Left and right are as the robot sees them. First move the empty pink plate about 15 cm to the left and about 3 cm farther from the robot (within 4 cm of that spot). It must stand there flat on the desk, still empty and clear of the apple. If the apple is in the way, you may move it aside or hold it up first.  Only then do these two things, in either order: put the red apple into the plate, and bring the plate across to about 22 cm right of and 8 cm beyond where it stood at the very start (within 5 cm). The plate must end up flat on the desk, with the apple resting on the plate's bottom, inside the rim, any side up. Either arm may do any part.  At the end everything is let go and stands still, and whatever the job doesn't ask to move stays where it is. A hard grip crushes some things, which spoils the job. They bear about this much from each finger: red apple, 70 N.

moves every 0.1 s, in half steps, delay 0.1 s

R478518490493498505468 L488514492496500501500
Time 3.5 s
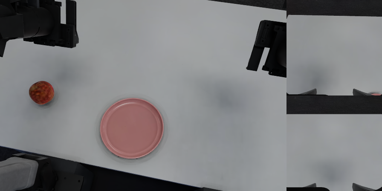C563 R570611326517567572598498478074 L444612348514567573598499481074

R456536479486496511468 L475526486492500501500
R438552470480496516482 L464542478490500502500
R433564463477498520500 L460560468484502503500
R432576457473500521500 L461574462480506503500
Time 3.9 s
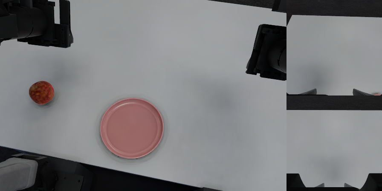C563 R564613324512571569598501482042 L440613348512567574599500483074

R451568464476502516500 L476562470482506501500
R449566464476500516500 L476562468482506501500
R445570461473500519500 L473564464482506501500
R431582453469498522500 L462576458478506502500
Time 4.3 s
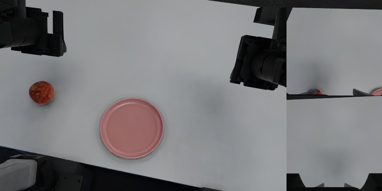C563 R555620320505577563598507483041 L434618345511570570599501483074

R447570463474500517500 L475564464482506501500
R445572461473500519500 L477564463482508499500
R440574460471498519500 L475566462482508499500
R429586451465496522500 L466572457480506499500
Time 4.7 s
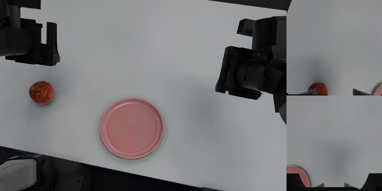C563 R546627316498583556598513484041 L427625341511575566599501483074

R442574459469498520500 L477562463482506499500
R442576457469500520500 L479562463482506499500
R437576454467498520500 L475566462480506499500
R428586448465496522500 L468576455478506500500
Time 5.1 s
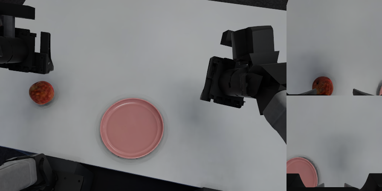C563 R538633312491587548597518485041 L423630338510577563599501483074

R444572457471498517500 L477564461480506499500
R446568457471500517500 L481566463479508497500
R444564459472500517500 L482566465479506496500
R444568457471498517500 L481572461477506496500
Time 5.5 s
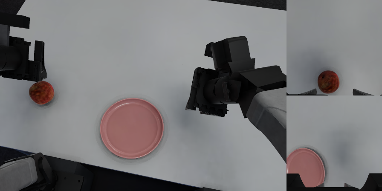C563 R530640309483590540596524485041 L417635335508580560598503483074

R452564456470498515500 L486568464479506496500
R463556460474500513500 L492560467483506495500
R467550463477500510500 L495554470483504495500
R472546464477500508500 L500550474485504495500
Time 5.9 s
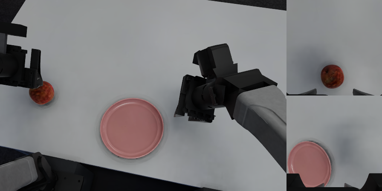C563 R523646306477592533594529485041 L413640332508583555598502482074

R475544464479500508500 L500546476485504495500
R480542465481500507500 L502546475487504494500
R482542467481500505500 L502546475487502494500
R484540466481500505500 L502546475485502495500
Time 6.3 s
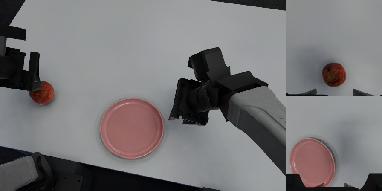C563 R519648304474592530593532484041 L411642331508584554598503481074

R484542466481500505500 L502544475485502495500
R488538468482500503500 L504542477487502494500
R491534469482500503500 L506538479487502494500
R495532472484500501500 L508538478488502492500
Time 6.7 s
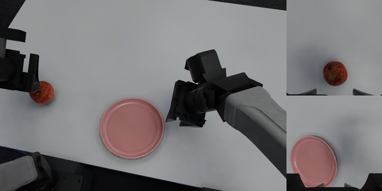C563 R517650304472592527593533484041 L410643331508584553598503481074

R497530472484500501500 L509536480488502492500
R497530472486500500500 L509536480488502492500
R498528474486500500500 L509528484489502494500
R498524478488500500500 L506516489493500497500
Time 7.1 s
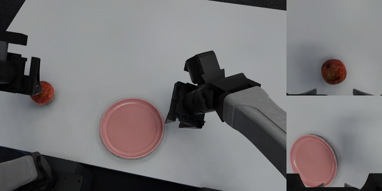C563 R517651302472593525593533483041 L411646329510586550598500480074

R498514488492500501500 L503506493
R499506492 L501504496
R499502496
hold
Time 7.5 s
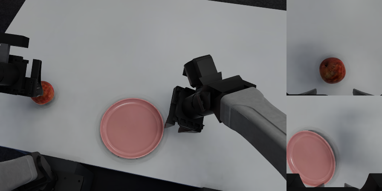C563 R517653300471593521593533481041 L411647329511587549598499480074

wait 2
R498508502498498500500 L498504502500514500500
R495514505496498501500 L497506505500530500500
R491520508492496501500 L494506511500542500500
R488520510492496501500 L493500517504550501500
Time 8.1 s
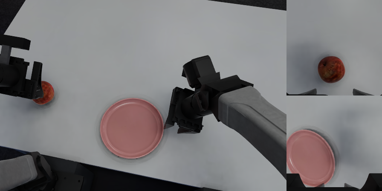C563 R517656300471594517593532480041 L411650327517588544596496471074

R484518515492494503500 L489490530511554502500
R481512521497494505500 L484482539515558504500
R480508528499494504500 L484484539515558504500
R477504532499494506500 L484486539515558504500
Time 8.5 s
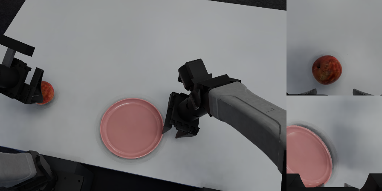C563 R515662299471595508593530478041 L411652328530588536585492448074

R476504537501492506500 L484488537515558505500
R478506534501492506500 L482486540517558505500
R479504532501492506500 L480488538517558505500
R481502530503494506500 L479488540517558505500
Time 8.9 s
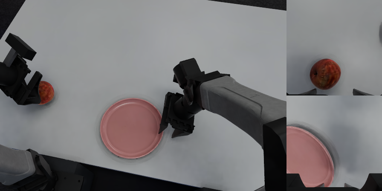C563 R513665300470595503593530478041 L411653329540587529570491429074

R483500529507494505500 L479490540517558505500
R485500529509494505500 L479492540517558505500
R485502529509496503500 L478492538517556503500
R486504525509496503500 L478494538517556503500
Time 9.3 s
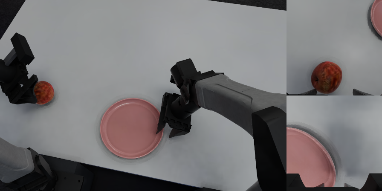C563 R512668301468595501593531479041 L410654331549586516545491411074

R486504525509496503500 L480494536517556505500
R490504522507498503500 L480496536517556505500
R491504518 L481500534515552505500
R493504515 L482506536515548505500
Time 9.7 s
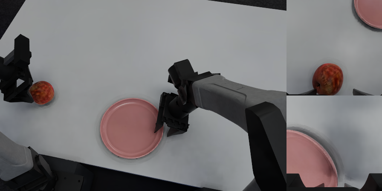C563 R510669302468595502593532480041 L409655333554584507524492403074

R492504514 L489514530512534508500
R492502514 L492518526510522508500
R493502509 L498516523508514509500
R493502509 L499514516505510507500
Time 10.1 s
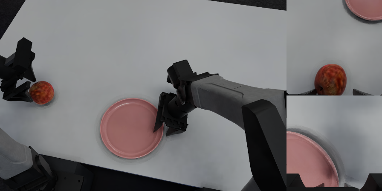C563 R510670303467595503593533481041 L409657335555584502510496401074

R496502511 L502516510501506506500
R495502509 L505520505501506506500
R495502509 L507522505501504506500
R495502509 L509520503499504504500
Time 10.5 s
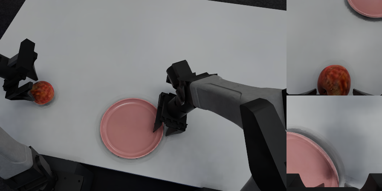C563 R509671303467594503593533481041 L410660336554584503508499400074

R495502509 L507518503
R497502507 L503512506
R497500507 L503510504
R497500507 L500508502
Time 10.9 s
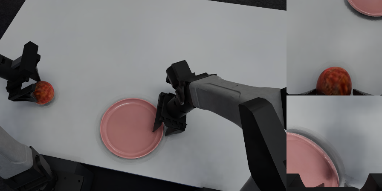C563 R509671303467594503593533481041 L410661337554584503507499400074

R497500507 L500508502
R497500507 L500508502
R497500507 L500508502
R499498506 L500506502
R499498504 L498504500
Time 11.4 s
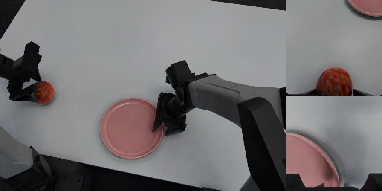C563 R509672303467594503593533481041 L411662337553585502507498400074

R499498506
R499498504
R499498504
R499498504
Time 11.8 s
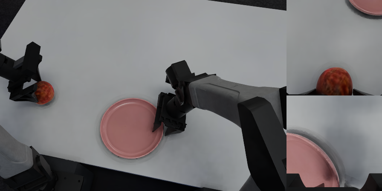C563 R509672304467594504592533481041 L410662337552585502507498400074

R499498504
R499498504
R499498504
R499498504
R499498504
R499498504
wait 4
R500506500500500498477
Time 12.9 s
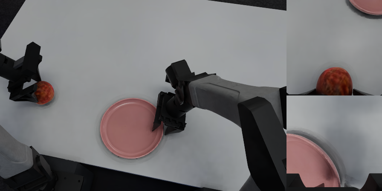C563 R509671304467594504592533481041 L410662337552585502507498400074

R498512500500500498477
R498510500500500498471 L500500500500500500460
R500506500500500498491 L500500500500500500460
R504504499500500498493 L500500500500500500460
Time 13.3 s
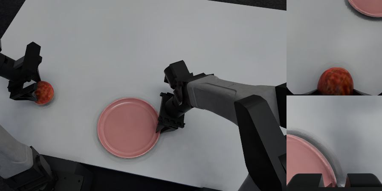C563 R508673304467594504592533482008 L410662337552585502507498400065

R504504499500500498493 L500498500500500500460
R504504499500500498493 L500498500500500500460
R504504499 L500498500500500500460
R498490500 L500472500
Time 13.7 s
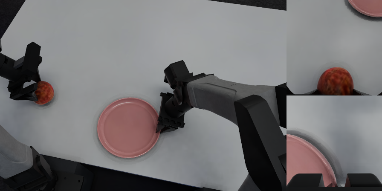C563 R508673304467594504592533482008 L410662337552585502507498400064

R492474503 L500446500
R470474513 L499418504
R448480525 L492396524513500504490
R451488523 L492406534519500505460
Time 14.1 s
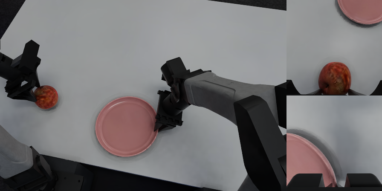C563 R505670306467594504593533483007 L411657334554584496506491401042

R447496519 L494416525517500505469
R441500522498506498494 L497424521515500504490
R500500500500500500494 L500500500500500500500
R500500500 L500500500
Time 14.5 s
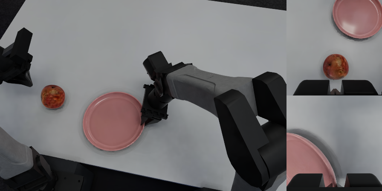C563 R495670310466594504593534484007 L411648335553585497506492400000

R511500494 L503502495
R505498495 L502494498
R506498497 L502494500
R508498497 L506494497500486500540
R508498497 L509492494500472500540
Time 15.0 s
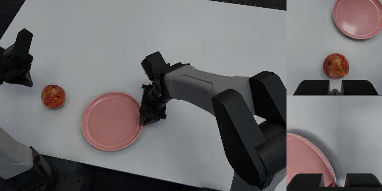C563 R495670310466594504593534484007 L411650335553585497507492401004

R508498497 L515490491500458500540
R506498497 L517478493504450501540
R506498497 L521472494506446499526
R506498497 L523474494504446497514
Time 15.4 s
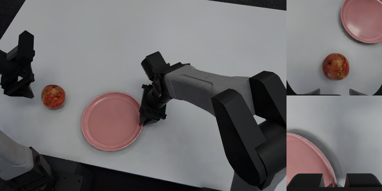C563 R495670310466594504593534484007 L411651333549587507528492404075

R506498497 L525476492503446495500
R506498497 L525478492503444495500
R506498497 L525478490503444495500
R504498497 L525478490501444496500
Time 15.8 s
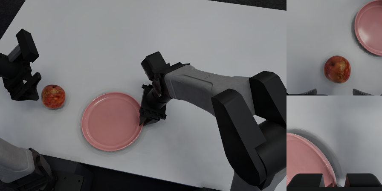C563 R495670310466594504593534484007 L413651332545587520549494413074

R504498497 L523480490501444496500
R504498497 L520482488501444496500
L516484487500444498500
L514484485500444498500
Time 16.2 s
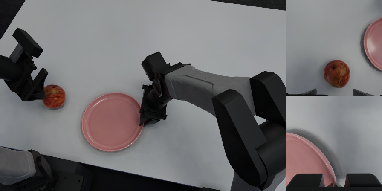C563 R495670309467594504593534484007 L416650331539587532570495428074

L514486485500442500500
L512486486500442500500
L512486486500442500500
L510488486500442500500
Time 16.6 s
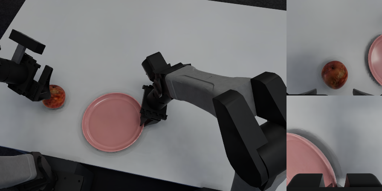C563 R495670309467594504593533484007 L418649330528587541586496449074

L508488486500442502500
L508488486500442502500
L506488489502440502500
L504488489502440502500
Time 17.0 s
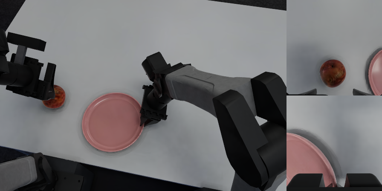C563 R495670309467594504593533484007 L420649328515588545596497472074

L504488489504442501500
L503488491504444501500
L499490496504458501500
L496490499506472501500
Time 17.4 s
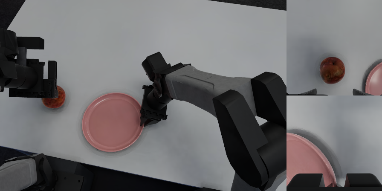C563 R495670309467594504593533484007 L422648326503588547600499497074

L494490501506484501500
L496490501506492501500
L498490502506496501500
L500490502506498501500
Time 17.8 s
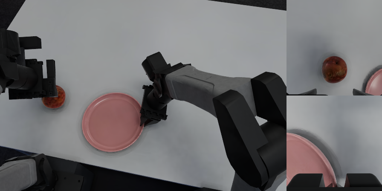C563 R495670309467594504593533484007 L422648325498588547600499506074

L500490502
L500494500
hold
hold
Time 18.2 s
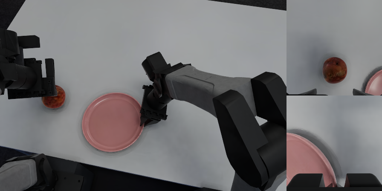C563 R495670309467594504593533484007 L422647326497587549600499507074

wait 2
L501524506500504500500
L500548512500508500500
L501546504496508499500
L502550500492508499500
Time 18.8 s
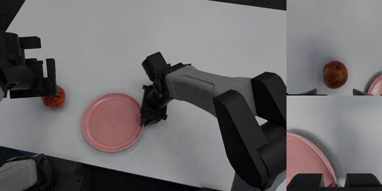C563 R495670309467594504593533484007 L421650327497585552600500506074

L501544508496508499500
L501536508496506499500
L503536504493506497500
L501532508496506499500
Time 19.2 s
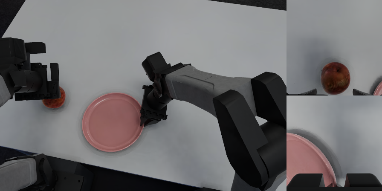C563 R495670309467594504593533484007 L421656329497586551600500505074

L503530508495506497500
L504526501493506497500
L504522501493504497500
L503522506495504497500
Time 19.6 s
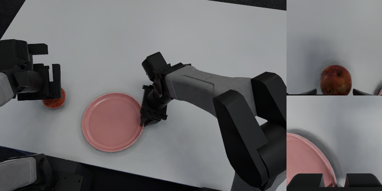C563 R495670309467594504593533484007 L421659330497586551600500505074

L503524506495504497500
L505526505495504497500
L504526501495504497500
L506520499495504497500
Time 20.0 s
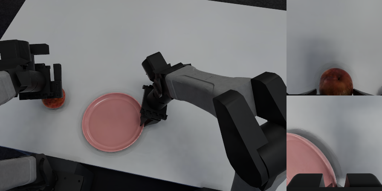C563 R495670309467594504593533484007 L421661332497586551600500505074

L506516497494504499500
L504512497494504499500
L504512497496504499500
L504510497496504499500
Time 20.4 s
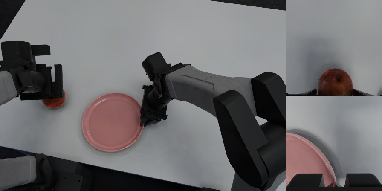C563 R495670309467594504593533484007 L421662332498586551600500504074

L502510498
L502508498
L502504500
hold
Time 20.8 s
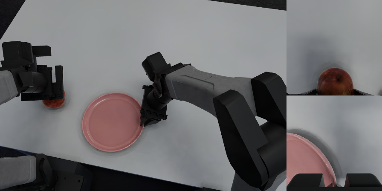C563 R495670309467594504593533484007 L421663332498587549600500504074

hold
hold
hold
L500498502500500498460
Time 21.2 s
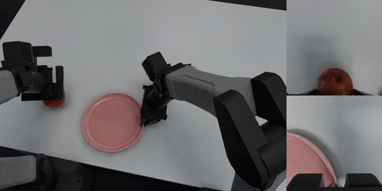C563 R495670309467594504593533484007 L421664332499587549600500503074

L500498502500500500460
L500498502502500498460
L500498502502498498460
L500498502502500498460
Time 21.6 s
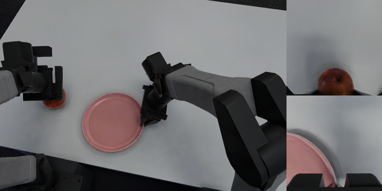C563 R495670309467594504593533484007 L421664332499587549600500502064

L502498502502500498460
hold
hold
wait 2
L502474502500506500490
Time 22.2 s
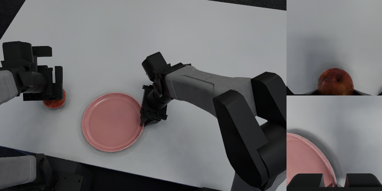C563 R495670309467594504593533484007 L421664332499587549600500502064

L502452502500510500490
R479498510500502500494 L497428505502516502490
R458496517500504498494 L488406522511520504490
R432496530 L480406536519526505490
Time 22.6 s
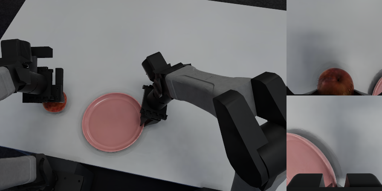C563 R495669309467594504593533484007 L423660328505590542600496497064

R415502539 L480422536519530507490
R416510533 L484444523513532506490
R440516518494504499494 L489458516509526507490
R452520514494504499494 L485454519511530506490
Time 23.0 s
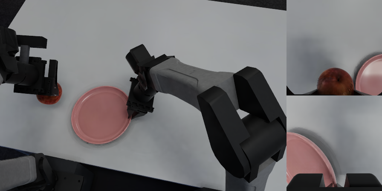C563 R484667316467594506593534484007 L421652330512589545598495483064

R456522514495502497494 L481452521511530506490
R455522512 L479452522511530506490
R465522506 L483462521510524508490
R470524505 L485468519507524507490
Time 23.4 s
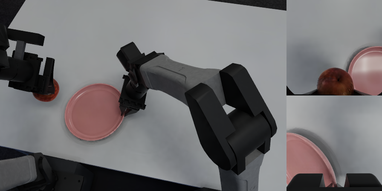C563 R480668318467594506593534483007 L420648331518587545596495472064

R474528504 L484470515505524507490
R472530505 L481466518507522507490
R472530503 L481464520507524507490
R476528502 L483470517507518507490
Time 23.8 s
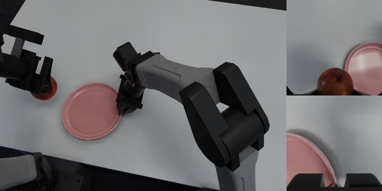C563 R478669319467594506593534483007 L419646331523587543592495461064

R480524499 L487476517507512507490
R484522499 L488480512507506505490
R484518501496500499514 L488482512505504505490
R486512500496500499513 L488482512505502505490
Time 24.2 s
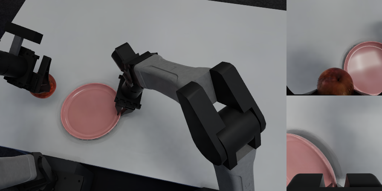C563 R477670319467594506593533482007 L419644332526587543590495456064

R486512500496500499521 L488482512503502506490
R486514498496500499505 L490486510503500506490
R486514498498500498505 L493492505
R486514498 L494498499
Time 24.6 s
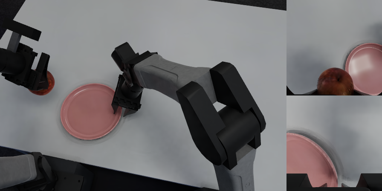C563 R477670319467594506593533482028 L418642334525586544589497455064

R486514498 L494500499
R486514498 L494500499
R486514498 L496500501
R491512497
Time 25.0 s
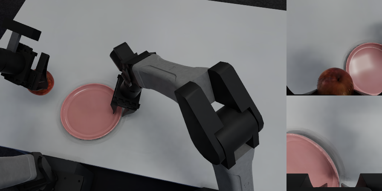C563 R476670319468594506593533482028 L418642333524586544589498455064

R496506499
hold
hold
hold
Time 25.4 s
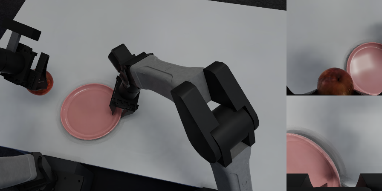C563 R475671319468595505593532482028 L417642333524587544589498455064

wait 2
R508502497
R513502496
R515502495
R513502494
R511502494
R511502492
R511502492
R511502492
R511500492
R508496497
R502492502
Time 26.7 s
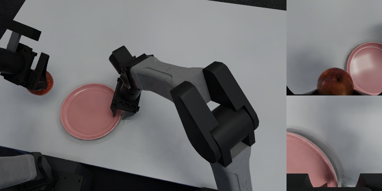C563 R476673317469595504593531482028 L417642333524587544589498455064

R501490506
R501488506
R501488504
R499490504
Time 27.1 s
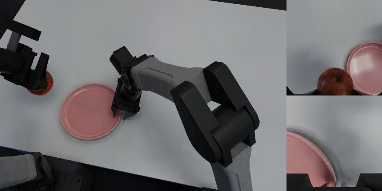C563 R476673317469595504593531482028 L417642333524587544589498455064

R498494502
hold
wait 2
R494508499498500500490
R490518500498500500490
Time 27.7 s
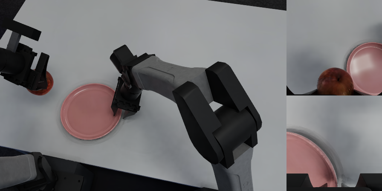C563 R476672318468595505593532482024 L417642333524587544589498455064

R490518500498500500480
R493518497498500500485
R495518495496500499493
R497518492496500499495
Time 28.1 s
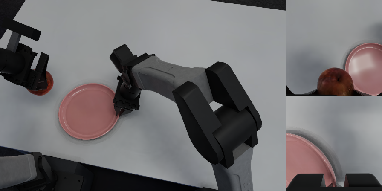C563 R475671319467594506593534483006 L417642333524587544589498455064

R499518492495500497495
R499518492495500497495
R505504493493500497495
R511490492493500497495
R539488493 L520500497
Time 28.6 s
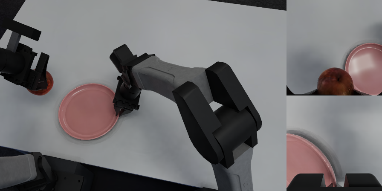C563 R476672318467594505593533483006 L417642333524587544589498455064

R565486499 L541502493500504500490
R565486501 L541502493
R575486501 L553502487
R577486499 L559506480500502502490
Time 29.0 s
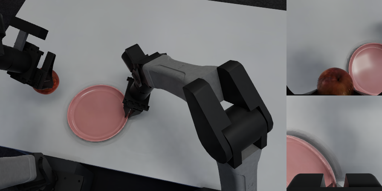C563 R485672317468595502593532480006 L423642334525586543588498453064

R585486498504496501495 L571510474
R589486501506496501495 L572514471498502500490
R589486499507494503495 L570516472
R585486499507494503495 L568516472496498503490
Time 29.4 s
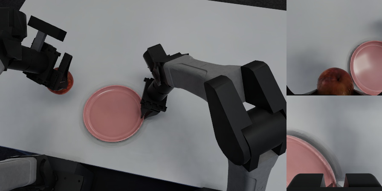C563 R500671316468595501593531479006 L436641333528586543585499448064

R585486499507494503495 L568516470496498503490
R587486497506494501495 L566516472496498503490
R586484495506492501495 L562516473
R588484495506492501495 L563516475498496502490
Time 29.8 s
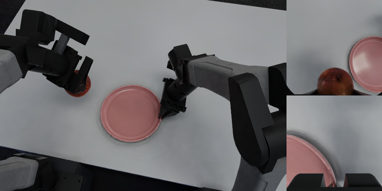C563 R512671316467595502592532478006 L448642331529586542583498445064

R588486495506492501495 L563516475498496502490
R586486495506492501495 L561520475497498505490
R586486495506492501495 L559522476495498505490
R586486493506492501495 L560522482495498505490
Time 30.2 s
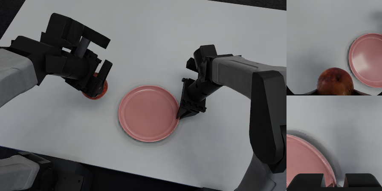C563 R527671316467594502592533478006 L461642328531586541581498442064

R586486493506492501495 L563514487
R586486493506492499495 L566506493503498504490
R586488495508492499495 L571498498
R585488499508492499495 L569496498506498501490
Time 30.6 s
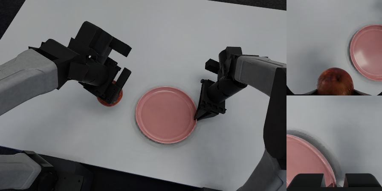C563 R541671314466594502592533478006 L472645325531588537580498440064

R587488501508492499495 L571498498504498501490
R590488505508490499495 L570500496504500501490
R591488513510490498495 L571500498
R580496515508492499495 L574500495504500499490
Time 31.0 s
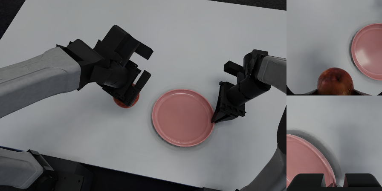C563 R555670312466594502592534478005 L484645324531588536578498437064

R567504511506492499495 L579500497504500499490
R550506510504492499495 L571500498
R542508509502492500495 L572500496504500501490
R536512510504494497495 L576500495506502501490
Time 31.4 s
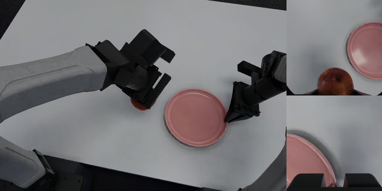C563 R565671312465594503592535480005 L498646322533588536576498435064

R532512509 L570500494
R524508508 L570502492504502501490
R519506507 L574502493504502501490
R517506507 L568502494
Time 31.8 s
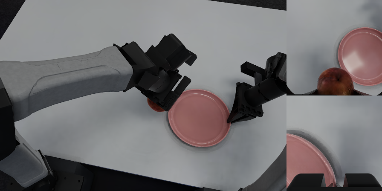C563 R566671312464593503592536481005 L510646321534587535574498433064

R519504507499498496514 L567504490503502504490
R519500507499498496514 L569504490503502504490
R520498509499498496513 L566504493503502504490
R518496509501498496506 L569504488502504502490
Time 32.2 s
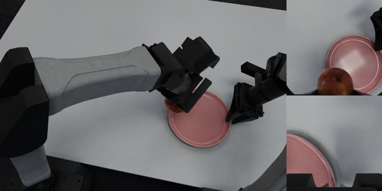C563 R567672312464593504592536482018 L524647320535587534572498430064

R516498509501498496510 L573504489502504502490
R515498507 L567506490504504501490
R523476506 L557518490
R531456505 L547532490503502504490
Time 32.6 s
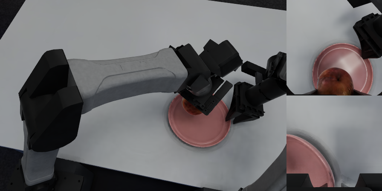C563 R567671312464593503592536482027 L536648318537587533569498428064

R545438504507502495500 L535546494503500506490
R556428505513502492500 L526556496503500506490
R546438506515500491500 L516542497
R551436512520500488500 L510528498
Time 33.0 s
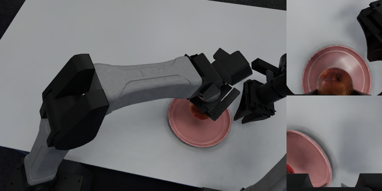C563 R572664311463593503591537479027 L541654317536588532569498427064

R548438508521500490500 L506520499
R549438504521502490500 L504522497
R546442506521502490500 L501526496
R534450508519500493500 L497528492503500506490
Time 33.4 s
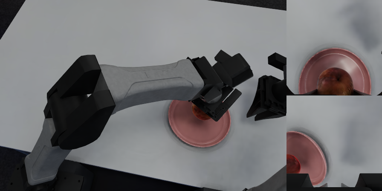C563 R579657310466594509591535479027 L543656318537587533569498428064

R526456508517500495500 L495530493503500506490
R522458508515500495500 L493528493503500506490
R520458509513500496500 L489530494501498508490
R518458511515500495500 L485534493501498508490
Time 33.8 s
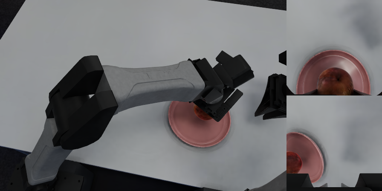C563 R583654310467593513591535480027 L544657318539586534569497428064

R518460509515500495500 L485534493501500508490
R518460509513500496500 L484534491501500508490
R516462509513500496500 L482534491502500510490
R512466510513500494500 L482532491502500510490
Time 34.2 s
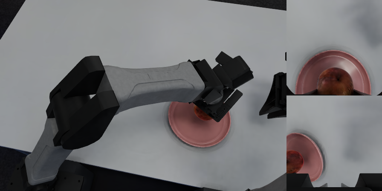C563 R585652310468593516591535480027 L544657318539586534569497428064

R508470509511498496500 L482532491502500510490
R506472509510498496500 L484530491500500510490
R506474509510500496500 L482532491500500510490
R506476509510500496500 L484526491499500508490
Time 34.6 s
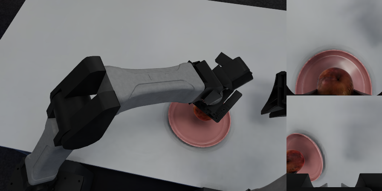C563 R585651310468593517592535481027 L544659318538586534569498428064

R506476509510500496500 L489516494
R505478507508500497500 L496504499
R503486506
R500494502
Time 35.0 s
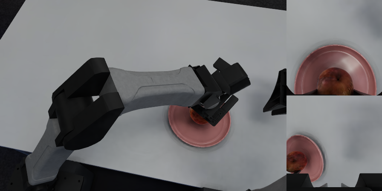C563 R586648311469593520592534482027 L542662317535587534569500428064

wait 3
L502500500
L502502502
L500502500500500500514
L500502500500500500511
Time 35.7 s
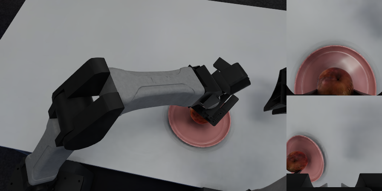C563 R586648311469593521592534482027 L542662317535587534569500428064

L500502500500500500510
hold
L496502499
L498502498
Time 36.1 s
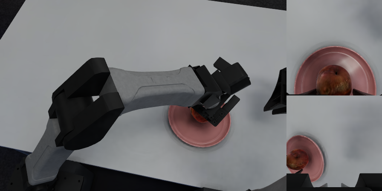C563 R586648311469593521592534482027 L543662317536587535569500428073

L498502498
L498502498
L491488493
L486476488
L483458483
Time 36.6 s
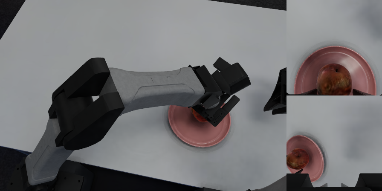C563 R586648311469593521592534482027 L542662317535587534569500428073

L485438482
L494402487503500493500
L496380490505500491500
L508376499506500487500
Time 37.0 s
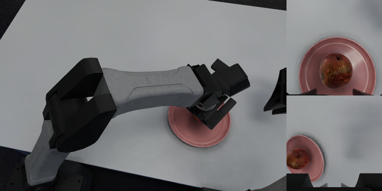C563 R586648311469593521592534482027 L536657313529591531569503428073

L519376503507500483500
L519402505507500483500
L517430505505500485500
L515450504504500489500
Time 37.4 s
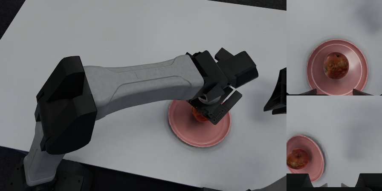C563 R586648311469593521592534482027 L537647313531589533569502428073

L513456502505500491500
L515456504504500489500
L513458504504500489500
L511462502505500491500
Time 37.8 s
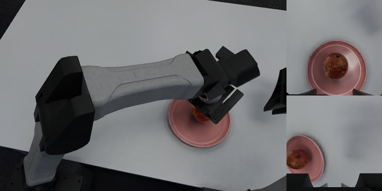C563 R586648311469593521592534482027 L538646313532589533569502428073

L507468503503500493500
L504478501
L502492500
hold
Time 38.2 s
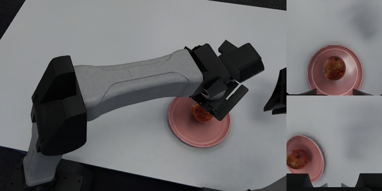C563 R586648311469593521592534482027 L539641314536587535569500428073

L498506498
L498506498
L498506500
L498506500
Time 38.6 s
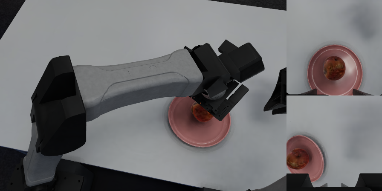C563 R586648311469593521592534482027 L539641314536587535569500428073

L498504500
L498506500
L498504500
L498504500
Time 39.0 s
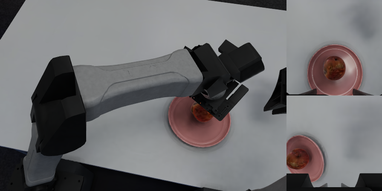C563 R586648311469593521592534482027 L539641313536587535569500428073

L498504500
L500504500
L500504500
L498504500
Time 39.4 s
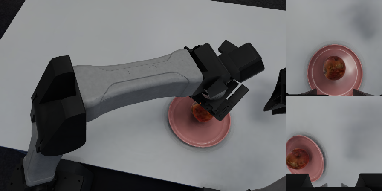C563 R586648311469593521592534482027 L539641313536587535569500428073

L500504500
L500504500
L500504500
done
